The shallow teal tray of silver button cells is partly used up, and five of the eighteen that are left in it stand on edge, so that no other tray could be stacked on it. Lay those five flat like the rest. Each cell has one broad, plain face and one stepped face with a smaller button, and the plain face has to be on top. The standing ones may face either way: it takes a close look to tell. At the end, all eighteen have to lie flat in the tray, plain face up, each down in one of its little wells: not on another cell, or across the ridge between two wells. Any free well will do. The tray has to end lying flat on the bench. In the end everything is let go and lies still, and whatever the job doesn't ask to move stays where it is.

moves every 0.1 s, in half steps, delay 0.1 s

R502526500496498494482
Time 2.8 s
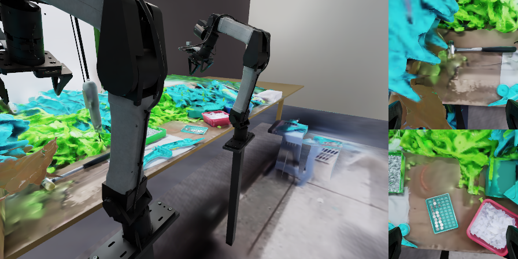C522 R503525510460587528555498583098 L407524362461588529557499582098

R504552500489494487482
R506578498484492481460
R506586500482490479469
R504586500482488479484
R504584500482486479469
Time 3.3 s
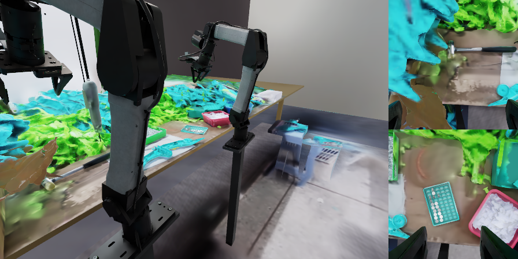C522 R504539509471594518553501585050 L407524362461588529557499582098

R504584500482486479469
R504586498482486481485
R506588498482486479493
R506588498482486479493
R506584498482486479500
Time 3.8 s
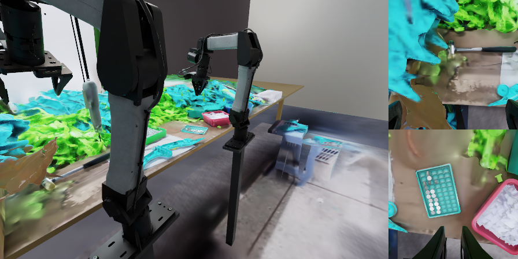C522 R505557509484599504548504588014 L407524362461588529557499582098

R508586497482486479500
R510586497480486478500
R512580497482486479500
R510558497487488485500
R512546495489490487500
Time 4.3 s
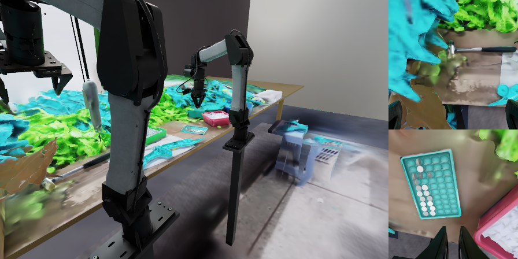C522 R505573510496600493543508590014 L407524362461588529557499582098

R510540495489492487500
R511542493487492487500
R513540489487492487500
R513532489489492489500
R511524489491492489500
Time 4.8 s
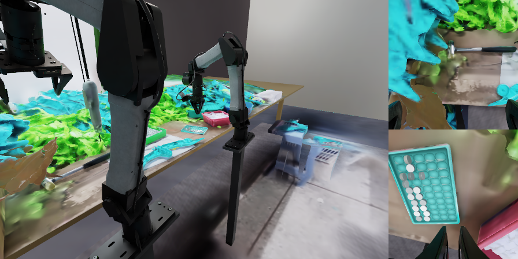C522 R506581510502599488541510591014 L407524362461588529557499582098

R511522489491494489500
R513522489489494489500
R515522489489494489500
R515520487489494491500
R513514487491494491500
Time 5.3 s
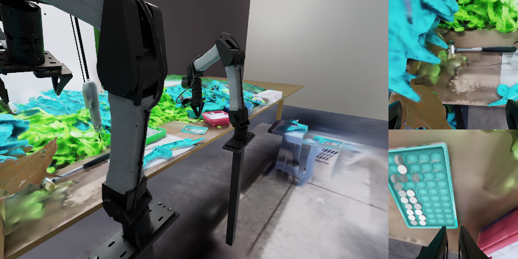C522 R506585511505599486540511591014 L407524362461588529557499582098

R513508485491496493500
R513504487491496493500
R513504487491496493500
R513504487491496493500
R513502485491496493500
R511500487494496495500
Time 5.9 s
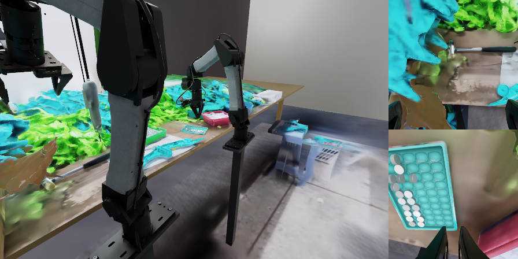C522 R506586511506599485540511591014 L407524362461588529557499582098

R509498489494498497500
R507498491
R504498496
hold
hold
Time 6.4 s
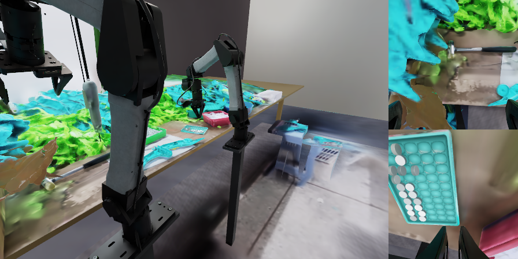C522 R508586509509598482539513591014 L407524362461588529557499582098

hold
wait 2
R468512505515500511500
R441522509528500520500
R445522509526500518500
R436516507532500521500
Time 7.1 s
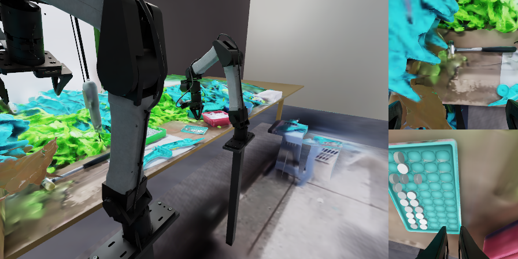C522 R504589508507599485536511593014 L407524362461588529557499582098

R435508511534502525500
R440508507534502523500
R452504498526500520500
R466502497519500514500
R477500494515498511500
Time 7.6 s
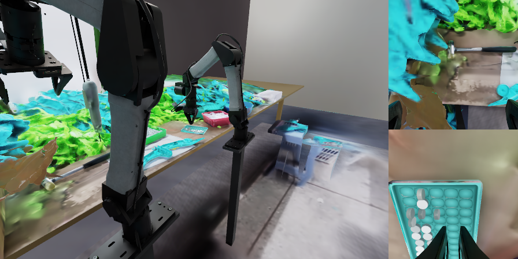C522 R496594504499600497531503595014 L407524362461588529557499582098

R481498494513498509500
R485496493511500507500
R486494495511500507500
R486492499511502507500
R490496501509502507500
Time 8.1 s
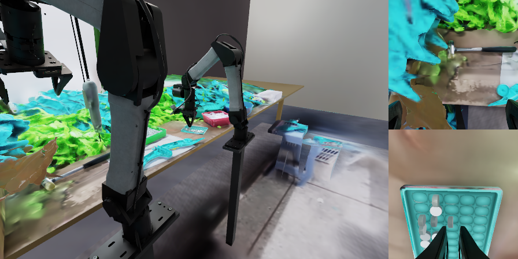C522 R494596501499600499527502596014 L407524362461588529557499582098

R492498503506504505500
R494500504506504503500
R492498505506504503500
R492498505506504503500
R493498507506504503500
R493498507506504503500
R493498507506504503500
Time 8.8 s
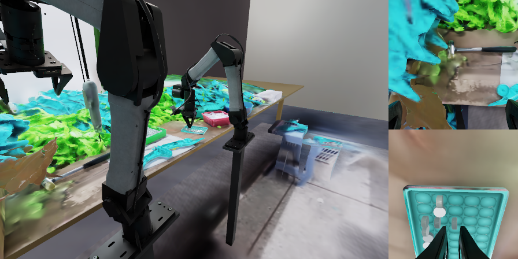C522 R494596501499600499528501596014 L407524362461588529557499582098

R494498504504502504500
R496498502
hold
R498496502
R498496502
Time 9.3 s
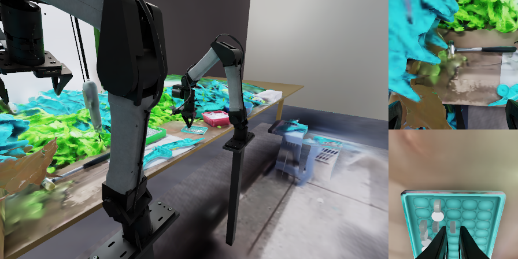C522 R494597501498600500529500596014 L407524362461588529557499582098

R500496500
R500496500
hold
hold
hold
hold
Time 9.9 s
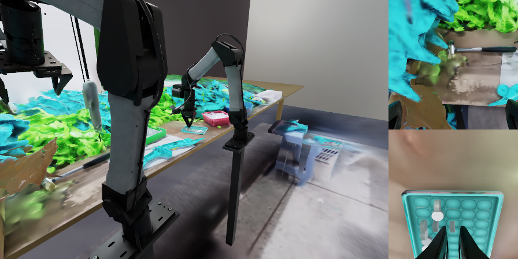C522 R494596501497600501529500596014 L407524362461588529557499582098

R502506498
R504510498498500496500
R504512498
R504514498498500494500
R504514498
R504514498
R504514498
R504514498
R502512498
R502506498
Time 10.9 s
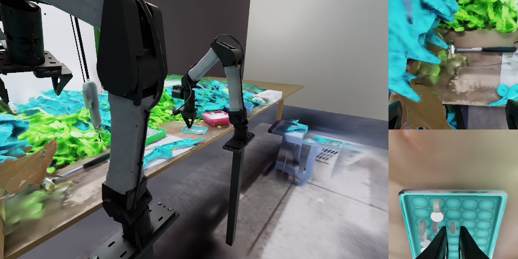C522 R494598501500600500529500596014 L407524362461588529557499582098

hold
hold
hold
R498498502500500500487
R498498502500500500487
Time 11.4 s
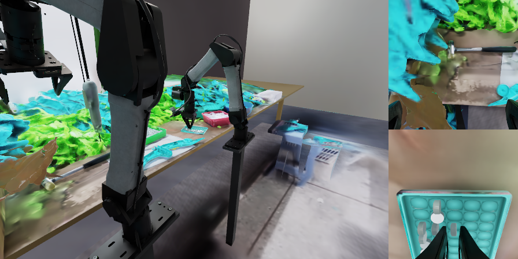C522 R494598501500600500529500596004 L407524362461588529557499582098

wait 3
R494488502502500504497
R492478505505500508497
R491466515513504511497
R490452525519506512497
R499448532533508509497
R509454533540508503497
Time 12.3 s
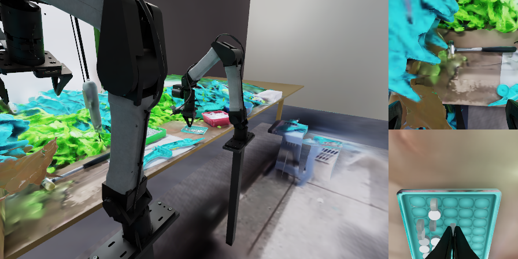C522 R494594503498600506530495595004 L407524362461588529557499582098

R516464527546508498497
R524474522548510496497
R528482518550510494497
R526482520552510496497
R524486518550510498497
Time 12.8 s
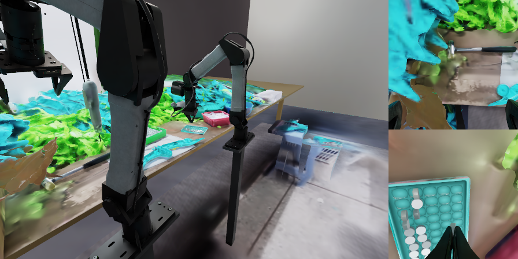C522 R497591504503595532531469590004 L407524362461588529557499582098

R524488518548510500497
R525498508538504499497
R522504500528502498497
R516504499518500499497
R510506503512502499497
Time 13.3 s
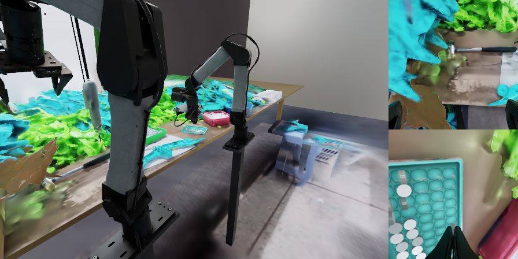C522 R502592502508588548527452583004 L407524362461588529557499582098

R509510507508502497497
R510516505506502496497
R512518503503502494497
R510514503504502496497
R508508503
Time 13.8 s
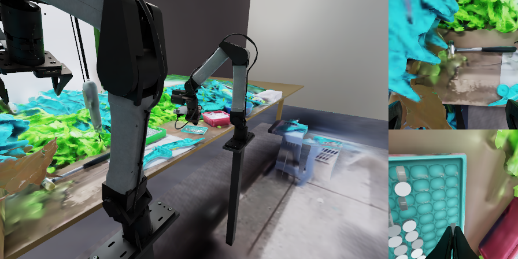C522 R502594503510587548527451583004 L407524362461588529557499582098

R508504503
R506504503
R510508503504502498497
R512514501503502494497
R510514501
R510512501
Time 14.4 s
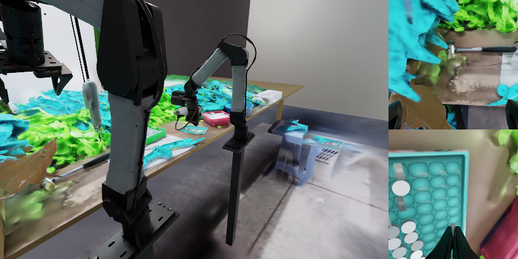C522 R503596503513587548526450583004 L407524362461588529557499582098

R508510501502500498497
R508508501
R508508501502500496497
R506506502
R506506502
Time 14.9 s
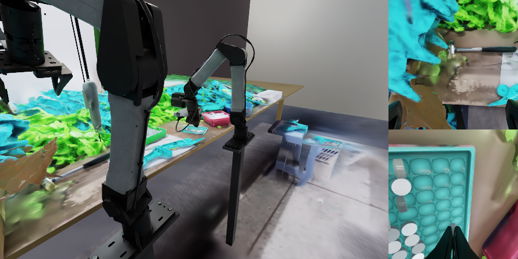C522 R504597502514587548525450583004 L407524362461588529557499582098

R504502502
R504500504
R504500502
hold
hold
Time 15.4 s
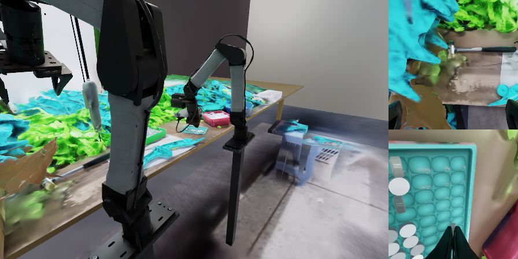C522 R504597503515586549525449582004 L407524362461588529557499582098

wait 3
R500500498
R500502498
R500502498500500500514
R500502500500500500510
R498500500500500500507
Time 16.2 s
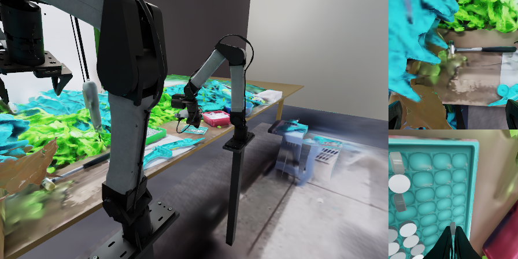C522 R505598502515586549524449582011 L407524362461588529557499582098

hold
hold
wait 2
R498496494
R497492486
R497480484
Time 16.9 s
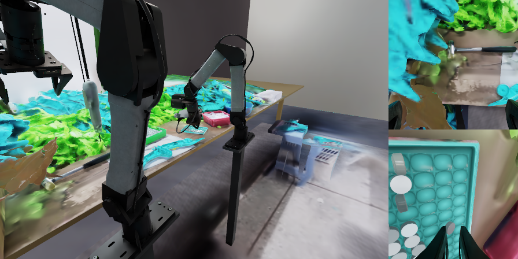C522 R504598502515586549524449582014 L407524362461588529557499582098

R497468484
R483472483484500505500
R464476481469496513500
R452484480455496518505
R446488476447494520505
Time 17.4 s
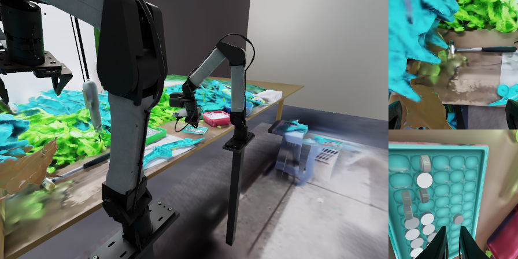C522 R501595499513590541525457587016 L407524362461588529557499582098

R442490479445492521505
R440494479445490521500
R444498482447492518500
R447498486451492518500
R453498496461496517500
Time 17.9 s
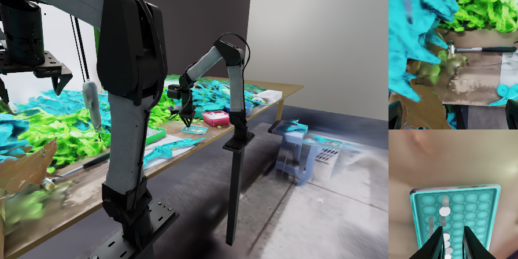C522 R491594499501599516529485594020 L407524362461588529557499582098

R460498503471496514500
R470498504479498510500
R480502500484496505500
R490506495486496501500
R493506493488494501500
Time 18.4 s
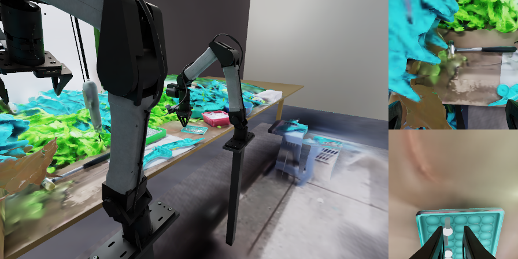C522 R487595501498600506531495595020 L407524362461588529557499582098

R494502495490496503500
R490496497492496505500
R490494499492496505500
R490494499492496505500
R492500497492496503500
R494506497492498501500
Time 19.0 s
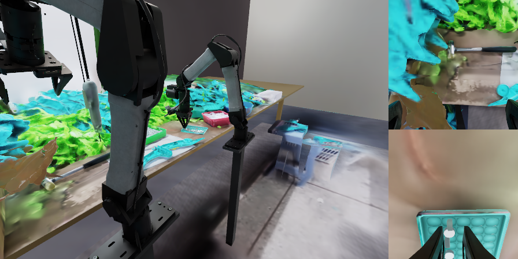C522 R487596500498600504530497595020 L407524362461588529557499582098

R498508494494498498500
R500510496
R500506496496498498500
R500506496
R500506496
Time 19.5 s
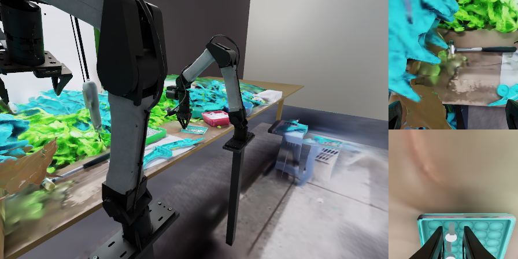C522 R487598500500600501529499596020 L407524362461588529557499582098

R500504498
hold
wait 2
R500502498498500500480
R498502498498500500480
R498500498498500500495
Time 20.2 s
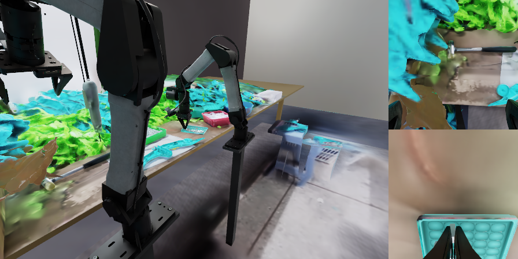C522 R488598500500600501529499596004 L407524362461588529557499582098

hold
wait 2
R496490500500500504497
R492480503502500506497
R493468513511502509497
R492454525519504510497
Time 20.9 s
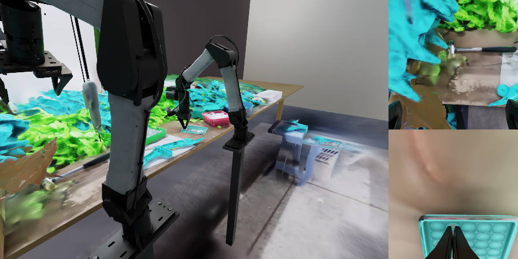C522 R487598499499600500529500596004 L407524362461588529557499582098

R503448534533506507497
R511448541544508502497
R521456538552510498497
R529468532554512494497
R534478525553512492497
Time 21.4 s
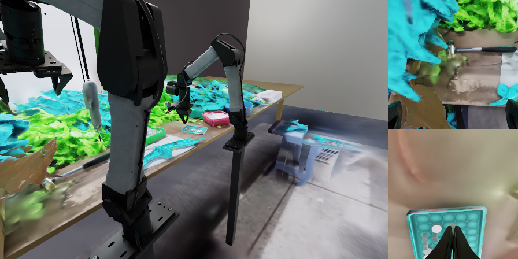C522 R488592504499598519530482594004 L407524362461588529557499582098

R532478527556512493497
R530480528554512496497
R528482526554510498497
R527490516544506496497
R529496506534504495497
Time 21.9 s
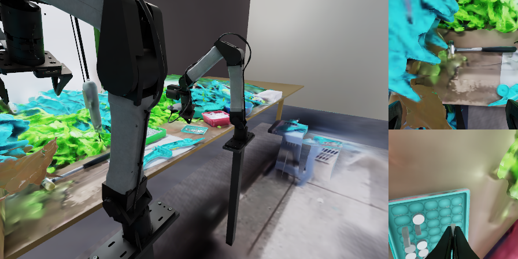C522 R494593504507591542528458586004 L407524362461588529557499582098

R520494504524504498497
R517498507518504499497
R513502509514506499497
R513506507512506497497
R512508505510504495497
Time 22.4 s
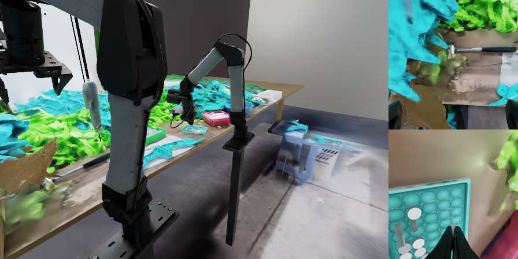C522 R496594504509588546527453584004 L407524362461588529557499582098

R510506505510504495497
R510500505510504499497
R509498507510504499497
R509496507510504501497
R510502505510504497497
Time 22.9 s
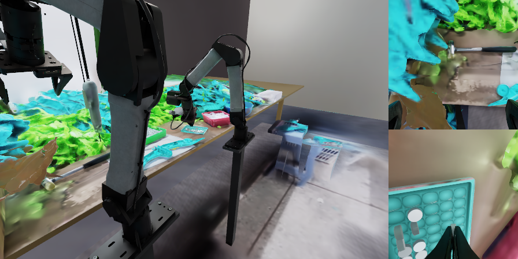C522 R497596504511588546526452584004 L407524362461588529557499582098

R512508503508502495497
R508508503506502496497
R510510501503502494497
R508508501
R508506501
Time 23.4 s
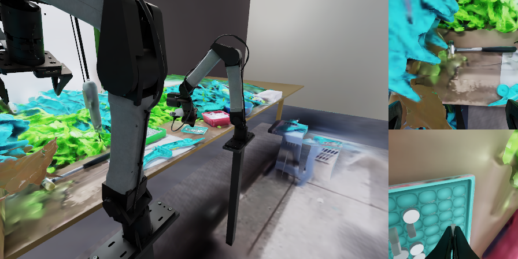C522 R498597504514587548525450583004 L407524362461588529557499582098

R506504502
R506502502
R506502502
R506502502
R506502502
R504502502
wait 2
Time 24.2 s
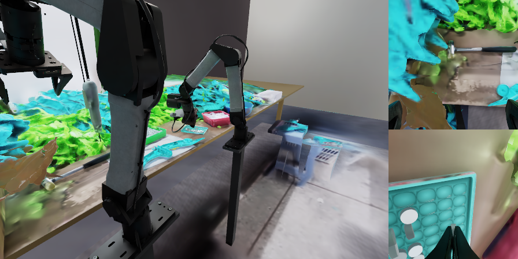C522 R499598504515586549525449582004 L407524362461588529557499582098

hold
hold
R500500500498500500514
R500500498498500500510
R500500498498500500507
hold
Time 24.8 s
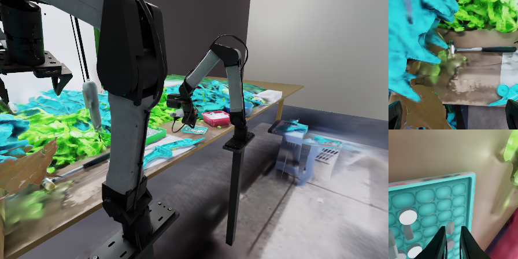C522 R499598504515586549525449582015 L407524362461588529557499582098

hold
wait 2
R497496492
R497492486
R494480480
R492468481
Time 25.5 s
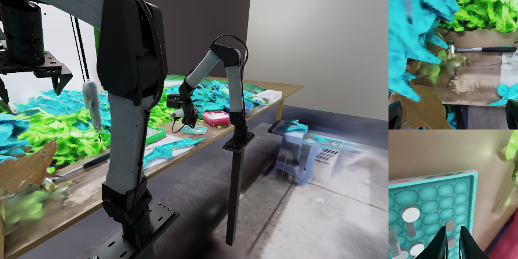C522 R499598502516586549524449582014 L407524362461588529557499582098

R486472475485498507500
R479476470469496515500
R475482462457494520500
R471482460450492522500
R467482463450492526500
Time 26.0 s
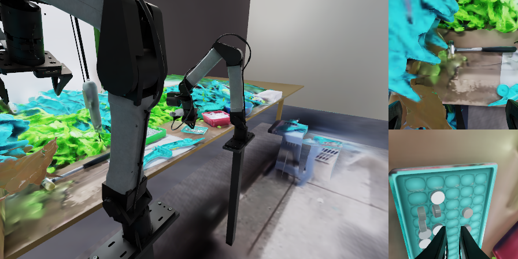C522 R498596497512593534526464590014 L407524362461588529557499582098

R467482465452492526500
R467480469456492528500
R468480475458494528500
R473480488468496523500
R478480498478500520500
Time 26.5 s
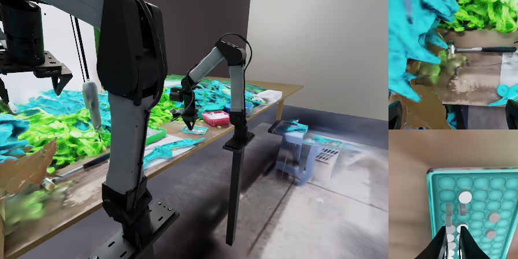C522 R496597493502600509529491595014 L407524362461588529557499582098

R480484500485498513500
R484492499491496509500
R486494499492494505500
R486494499494496504500
R488494501496496504500
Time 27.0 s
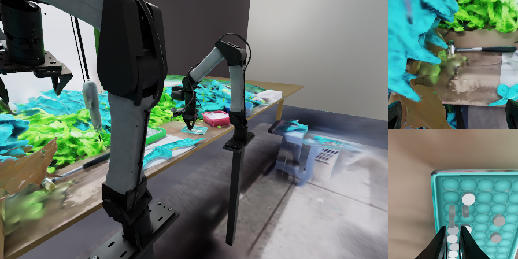C522 R496597493499600503530497595014 L407524362461588529557499582098

R486490503496496504500
R486490503496496504500
R486490503497496506500
R488490503498496506500
R490492501
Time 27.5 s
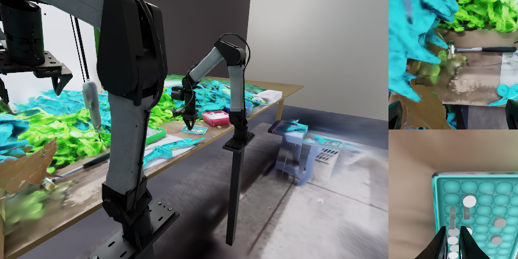C522 R495597493499600502529498596014 L407524362461588529557499582098

R492494501
R494494500
R496496500
R498496500
R498496502
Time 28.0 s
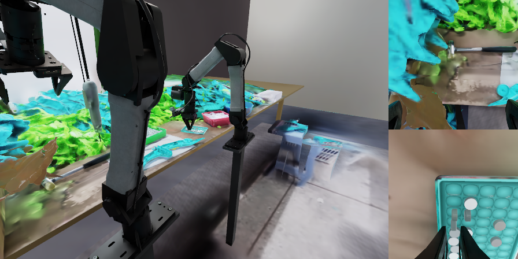C522 R494596493497600501528499596014 L407524362461588529557499582098

R498496502
hold
R500502500500502498500
R502506500
R504508498498502496500
R506514498498502494500
R506512498498502494500
R506512498498502494500
R506512498498502494500
R506512498498502494500
R506512498498502494500
R506510498
R504506498
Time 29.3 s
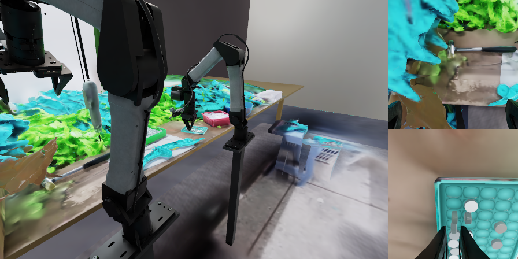C522 R494597493499600501528500596014 L407524362461588529557499582098

hold
hold
hold
R504502500
R504504500
R504504500500500498486
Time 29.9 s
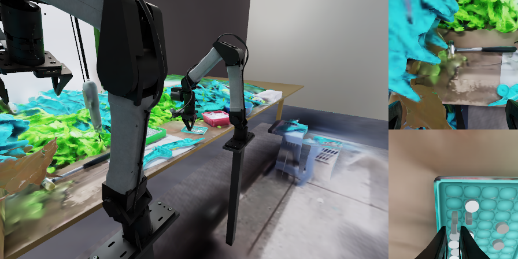C522 R495598493499600500529500596014 L407524362461588529557499582098

R504504498500500498486
R504504500
R504504500
R504504500
R500494500500498502497
R496484502502498506497
R495470512511500509497
R494458523517502513497
R505452532531504510497
R517456541540506503497
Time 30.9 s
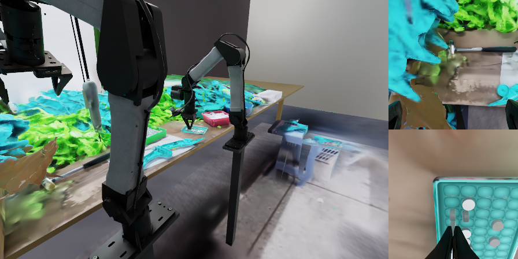C522 R494594495496600505529496595004 L407524362461588529557499582098

R529466540548508496497
R537476535550508494497
R537480533552508496497
R535478535552508498497
R531482536552508500497
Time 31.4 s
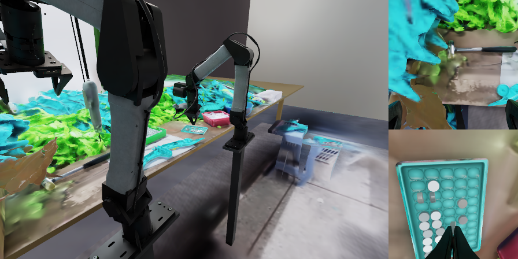C522 R501591499502595531531470590004 L407524362461588529557499582098

R529486532550506500497
R530498520540504497497
R527502512530500498497
R519502506520500498497
R513504507514500499497
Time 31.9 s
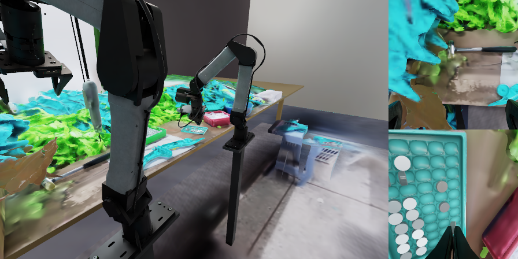C522 R508593500509588547529452583004 L407524362461588529557499582098

R504506506510500497497
R504510506508500495497
R506512503506500496497
R506506503
R502500504
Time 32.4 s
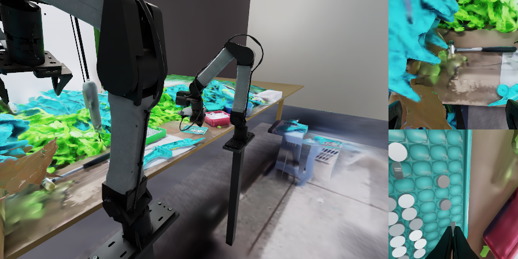C522 R509595500511587548527451583004 L407524362461588529557499582098

R502500504
R502500504
R506504503506500498497
R508510501503500494497
R506508502
R504510502
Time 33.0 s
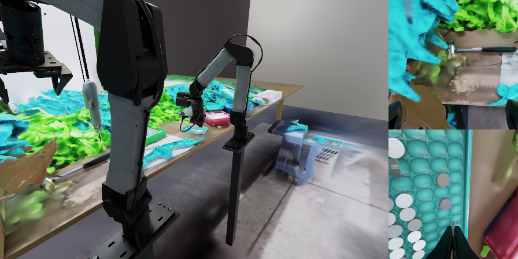C522 R510596500513586549526449582004 L407524362461588529557499582098

R504508502500500496497
R504506500
R506506500
R504502502
R502502502
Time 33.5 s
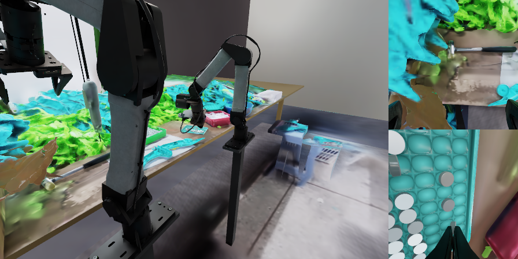C522 R510597500514586549526449582004 L407524362461588529557499582098

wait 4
R504502500
R504502500500500496497
R502502500500500498514
R502500500500500498510
R500498500500500500507
hold
hold
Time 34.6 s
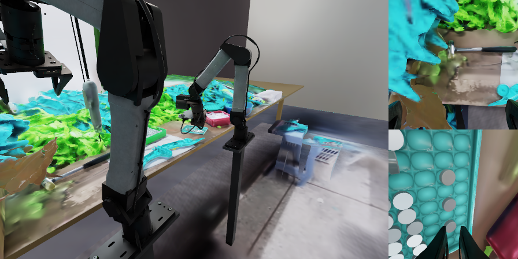C522 R510598500515586549525449582014 L407524362461588529557499582098

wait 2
R498494494
R495490486
R495480482
R491468483
R474470482485498507500
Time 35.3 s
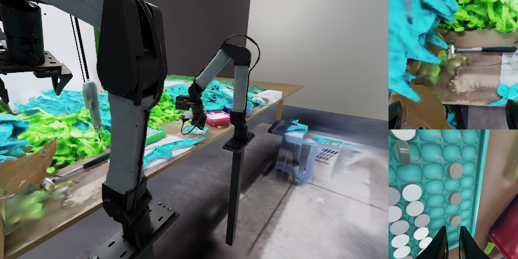C522 R511598498517586548523449583014 L407524362461588529557499582098

R458478479469496515500
R446486476455494520500
R442492475447492520500
R438494475448490522500
R434496475448490522500
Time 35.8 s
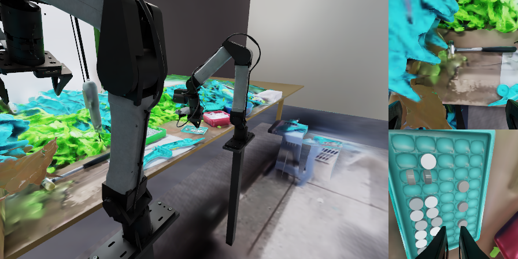C522 R503594497508595530528469591014 L407524362461588529557499582098

R438500479450490522495
R443498485455492520495
R453498486465492517500
R461496491475494514500
R467496495481496512500
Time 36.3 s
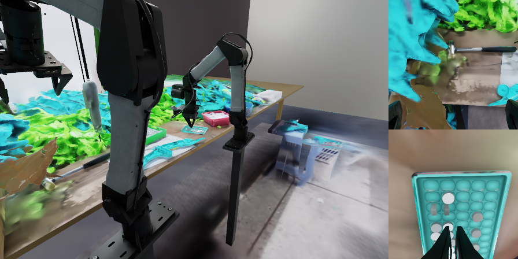C522 R495595497499599510529491595008 L407524362461588529557499582098

R470496502485498509500
R470496506487498509500
R476496502491498507500
R482500497490496505500
R487504493490496503500
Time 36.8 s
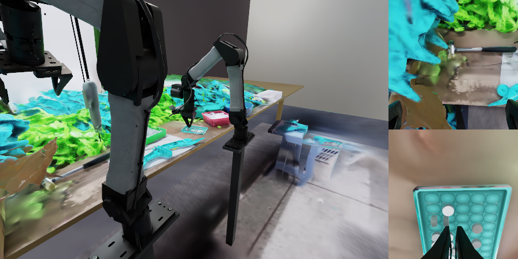C522 R493595498498600506530495595008 L407524362461588529557499582098

R489506493490496501500
R488502495492496503500
R486498495492496505500
R484494495495498506500
R484494495495498506500
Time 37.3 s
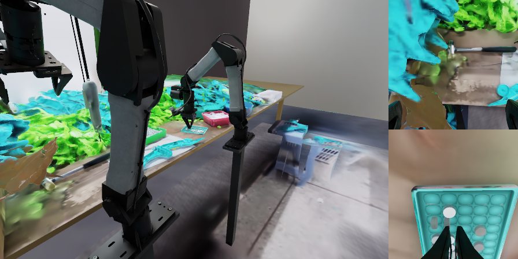C522 R494597498500600504530496595008 L407524362461588529557499582098

R484494497495498506500
R484494497495498506500
R486494497495498506500
R492498497
R498500496
hold
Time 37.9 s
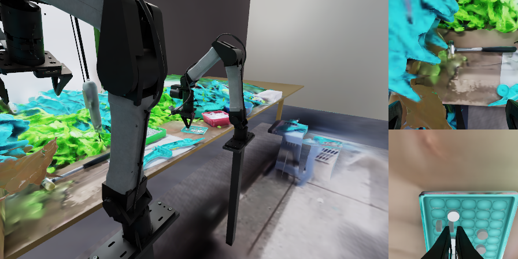C522 R492596498497600502529499596008 L407524362461588529557499582098

hold
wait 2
R502506500500500496500
R504512500
R504510500
R504508500500500496500
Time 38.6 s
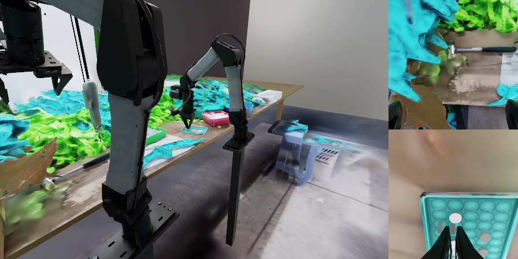C522 R492597497498600500529500596008 L407524362461588529557499582098

R504508500
R504508500
R502504500
hold
R502504500
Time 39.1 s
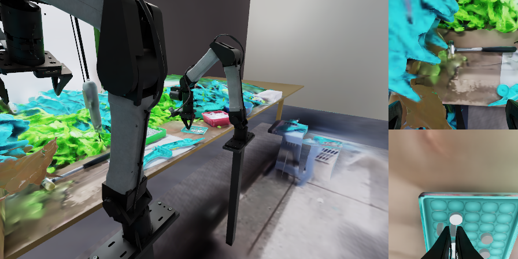C522 R492598497499600500529500596008 L407524362461588529557499582098

hold
hold
R502502500
R504502502
R504502500
R504502500
R504502498
R504502500
R504502500
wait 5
R500500500500500498493
R500500500500500498493
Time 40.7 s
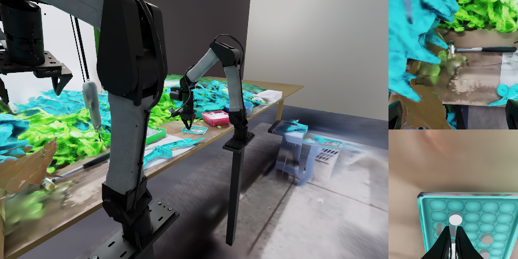C522 R493598497499600500529500596004 L407524362461588529557499582098

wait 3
R496490502500500502497
R492480505502500506497
R493466513511502509497
R492454521517504511497
R493448533531506508497
R493450541540508503497
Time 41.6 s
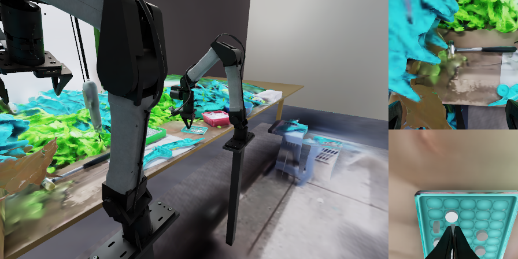C522 R493595499498600506530495595004 L407524362461588529557499582098

R493458543546508498497
R487462541550508498497
R483464540552508500497
R481464542552508502497
R483472538550508502497
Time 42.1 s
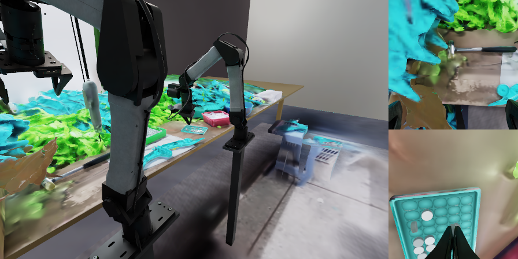C522 R492592504505595531530469590004 L407524362461588529557499582098

R487480535548506500497
R494498521536504497497
R499512508526500494497
R502512504516502495497
R502514502512502495497
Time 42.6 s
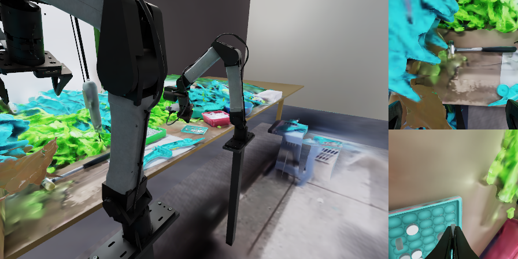C522 R491593506509588547527452583004 L407524362461588529557499582098

R500512504508502497497
R502516502506502498497
R502512502504502498497
R500506502
hold
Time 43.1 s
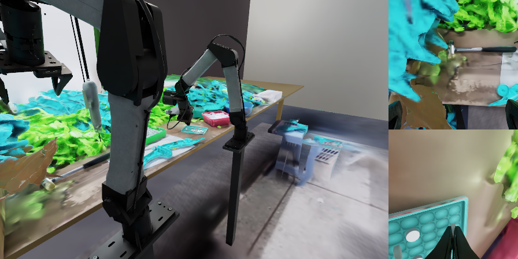C522 R492596506513587548526450583004 L407524362461588529557499582098

R496498502
R496496502504502504497
R498502502504502502497
R500508500504500498497
R502512500
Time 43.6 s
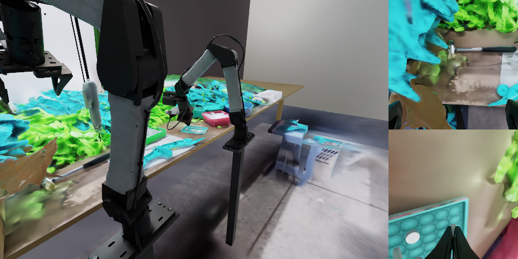C522 R492596506513586549526450582004 L407524362461588529557499582098

R504512498500500496497
R504508500
R504506500
R502504500
R504504500
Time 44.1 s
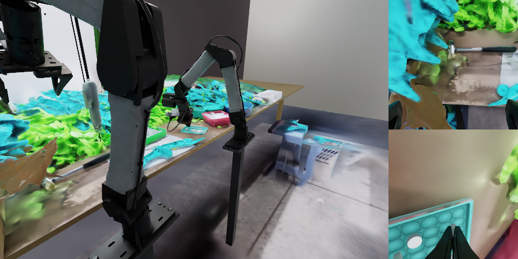C522 R492597506514586549525449582004 L407524362461588529557499582098

R502504500
R502504500
hold
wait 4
R502500500500500498514
R502500500500500498510
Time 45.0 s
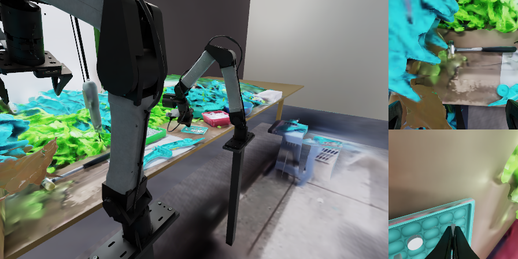C522 R493598506514586549525449582006 L407524362461588529557499582098

R502498500500500498506
hold
hold
hold
hold
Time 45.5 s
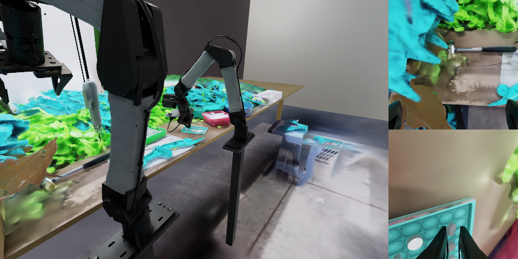C522 R493598506515586549525449582013 L407524362461588529557499582098

R498494494
R493490489
R491478485
R487466483
R484470477487498509500
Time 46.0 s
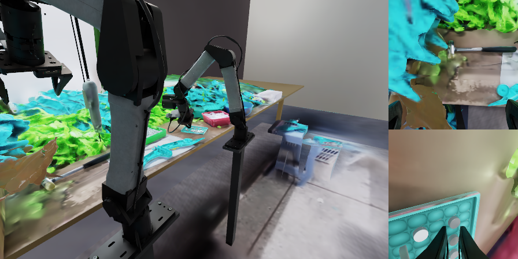C522 R493597503517586548523449583013 L407524362461588529557499582098

R483478469471496514500
R483484461458496522505
R476484456448492526505
R474484458446492529506
R472482458448490528500
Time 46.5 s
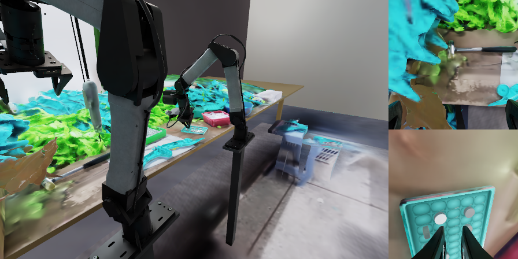C522 R492596499510595530527469591019 L407524362461588529557499582098

R473482462452492528500
R473482466456492528500
R478480480466496525500
R483480491474498522500
R486486495481496516500
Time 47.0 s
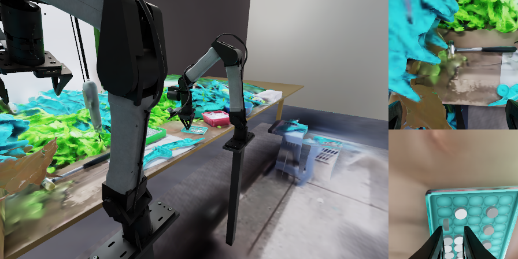C522 R492596495502600509530491595021 L407524362461588529557499582098

R485492493487496511500
R485494491491494509500
R485492493493494509500
R485492493493494509500
R485492493495494508500
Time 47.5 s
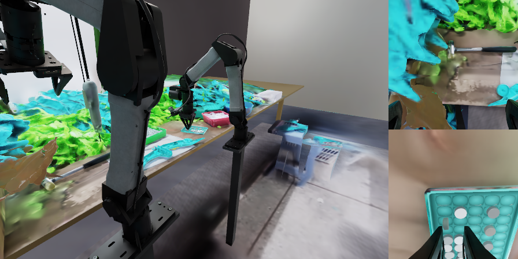C522 R492596496500600504531496595021 L407524362461588529557499582098

R485492493495494508500
R487498493492494505500
R492504495494496502500
R492504497
R496508498496498500500
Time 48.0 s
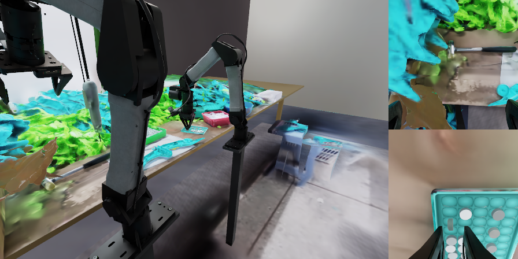C522 R492597495499600502530498596021 L407524362461588529557499582098

R496508498496498498500
R496508498
R496506498
R494502500
R494500500
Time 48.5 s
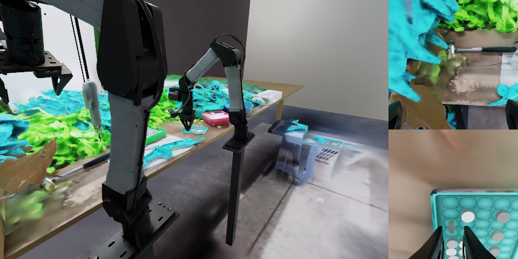C522 R492598494501600501529499596021 L407524362461588529557499582098

R494500500
R494500500
R494502500
R494500500
R496500502
R496498502
hold
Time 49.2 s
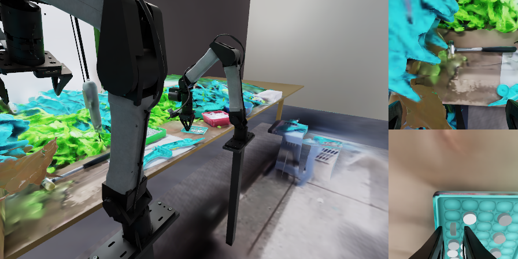C522 R492598494500600500529500596021 L407524362461588529557499582098

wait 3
R500500500500500500480
R500500500500500500480
R500500500500500500494
hold
hold
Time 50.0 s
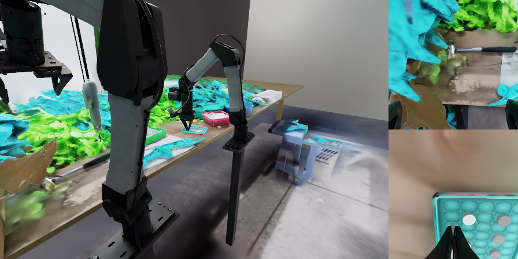C522 R492598494500600500529500596004 L407524362461588529557499582098

hold
R496490502502500504497
R492480503503500508497
R493468513511502509497
R494454523517506513497
R497450532531508508497
R503456540542510501497
R507466540548510494497
R507470536552510494497
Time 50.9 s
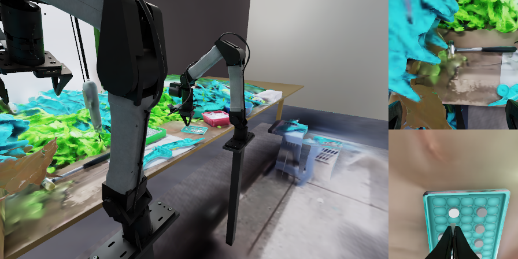C522 R491592498498599514530487594004 L407524362461588529557499582098

R507474534552510494497
R509478533552512494497
R514488529550512492497
R518496525548510492497
R521508512539506489497
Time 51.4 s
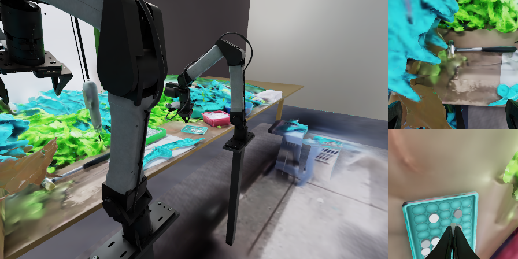C522 R490590502502592540531462587004 L407524362461588529557499582098

R522518502529504488497
R520516502519504490497
R522522502513504489497
R522522504509504489497
R522524502507504487497
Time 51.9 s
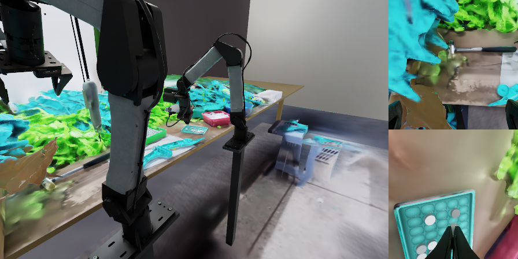C522 R491593501507588547528453584004 L407524362461588529557499582098

R522522500507504489497
R518514501507504491497
R516508501508504495497
R516504503508504495497
R516502503508502495497
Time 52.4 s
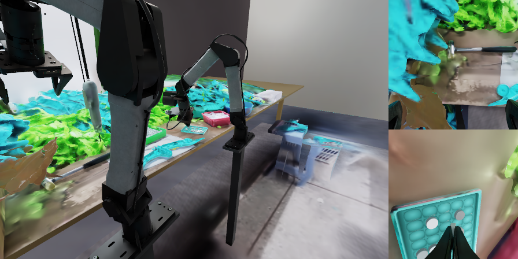C522 R492595501510588547527452584004 L407524362461588529557499582098

R518508501507502493497
R520514500507502491497
R518516501505502492497
R516516501503502492497
R516512501503502494497
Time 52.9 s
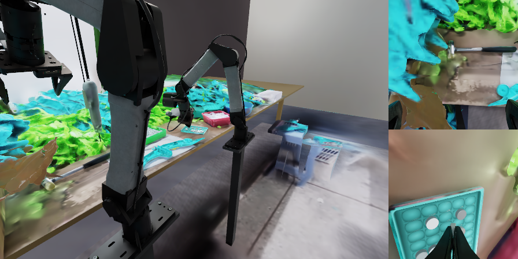C522 R493597501512587548526451583004 L407524362461588529557499582098

R514510501503502494497
R514506501504502496497
R512506501504502496497
R512504501504502496497
R512504501504502496497
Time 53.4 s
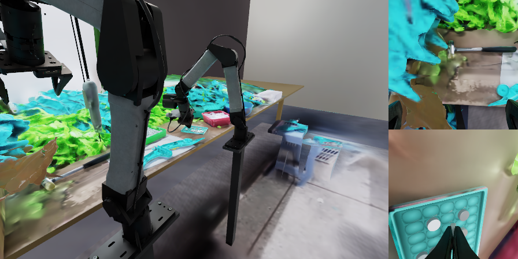C522 R493597501513587547525451583004 L407524362461588529557499582098

R512504501
R508502499
R504500500
hold
hold
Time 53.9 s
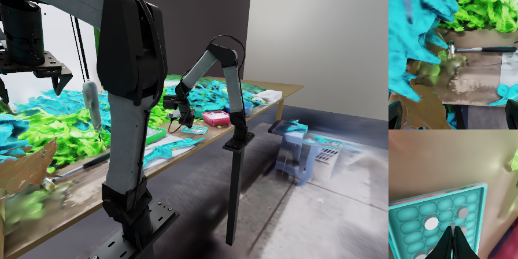C522 R495598501515586549525449582004 L407524362461588529557499582098

hold
R502500500500500500514
R502500500500500500510
R502500500500500500507
hold
hold
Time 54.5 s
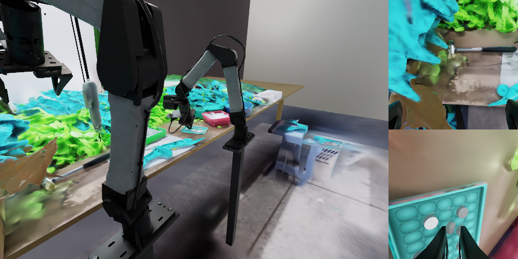C522 R495598501515586549525449582014 L407524362461588529557499582098

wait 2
R498496494
R495492486
R493480483
R493468483
R499464490495500508500
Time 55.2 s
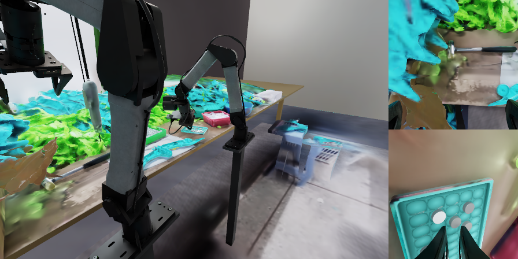C522 R495598499516586549524449583014 L407524362461588529557499582098

R503460494490500519500
R513460493482498528516
R525468488475494532516
R527474484469490535526
R520474480465486539518
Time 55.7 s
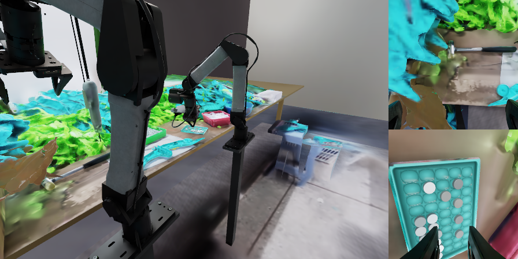C522 R501592498507590543530457585034 L407524362461588529557499582098

R514472479463484541526
R510474477465482541518
R500480478473482532509
R496484476476482530518
R494484478478482526517
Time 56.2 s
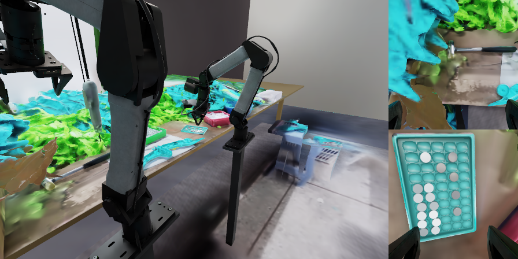C522 R508587496486596526535480592073 L407524362461588529557499582098

R496484478480484526509
R497482484482486524500
R497484482484486523518
R497484484484486521517
R497482484486486521509
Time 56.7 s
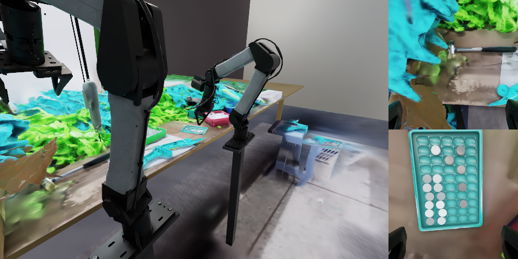C522 R511586495477596516534492594098 L407524362461588529557499582098

R495484484488486521500
R491486487491488517500
R487488487495488514500
R483490491497490512500
R483490493497492512500
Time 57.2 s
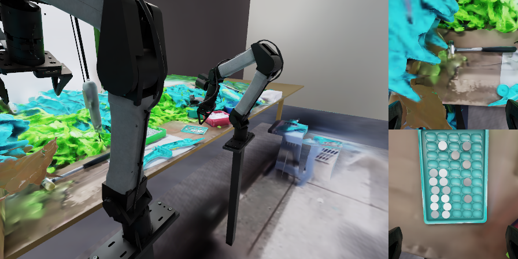C522 R512585494472595511532498595098 L407524362461588529557499582098

R486490495499492510500
R486490495499492510500
R488490497499494510500
R490492499501496508500
R492494501
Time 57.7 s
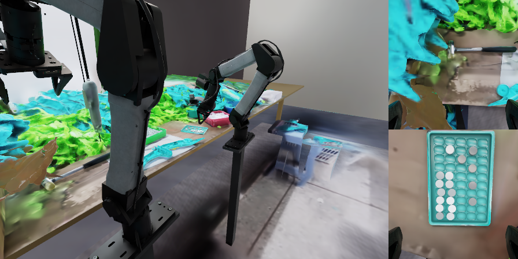C522 R511584493469594509529500596098 L407524362461588529557499582098

R494498502
hold
hold
hold
hold
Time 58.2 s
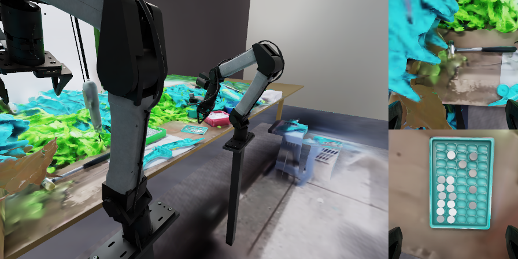C522 R510583493467594510528500596098 L407524362461588529557499582098

hold
hold
hold
hold
hold
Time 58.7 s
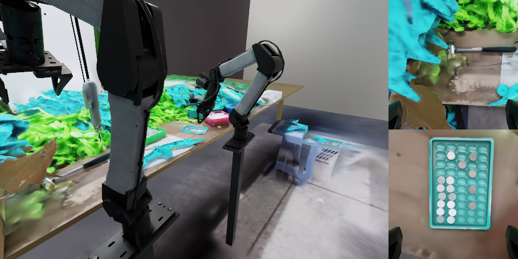C522 R510583493467594510528500596098 L407524362461588529557499582098

hold
hold
hold
hold
hold
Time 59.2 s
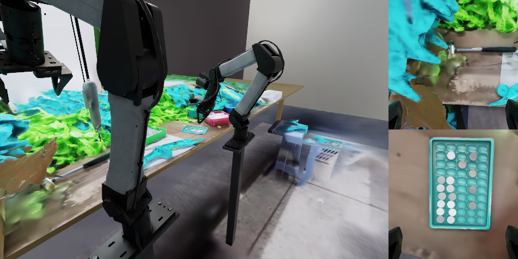C522 R510583493467594510528500596098 L407524362461588529557499582098

hold
hold
hold
hold
hold
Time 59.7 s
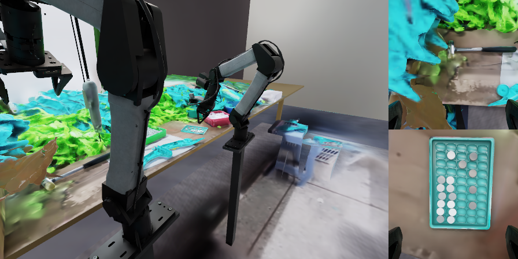C522 R510583493467594510528500596098 L407524362461588529557499582098

done
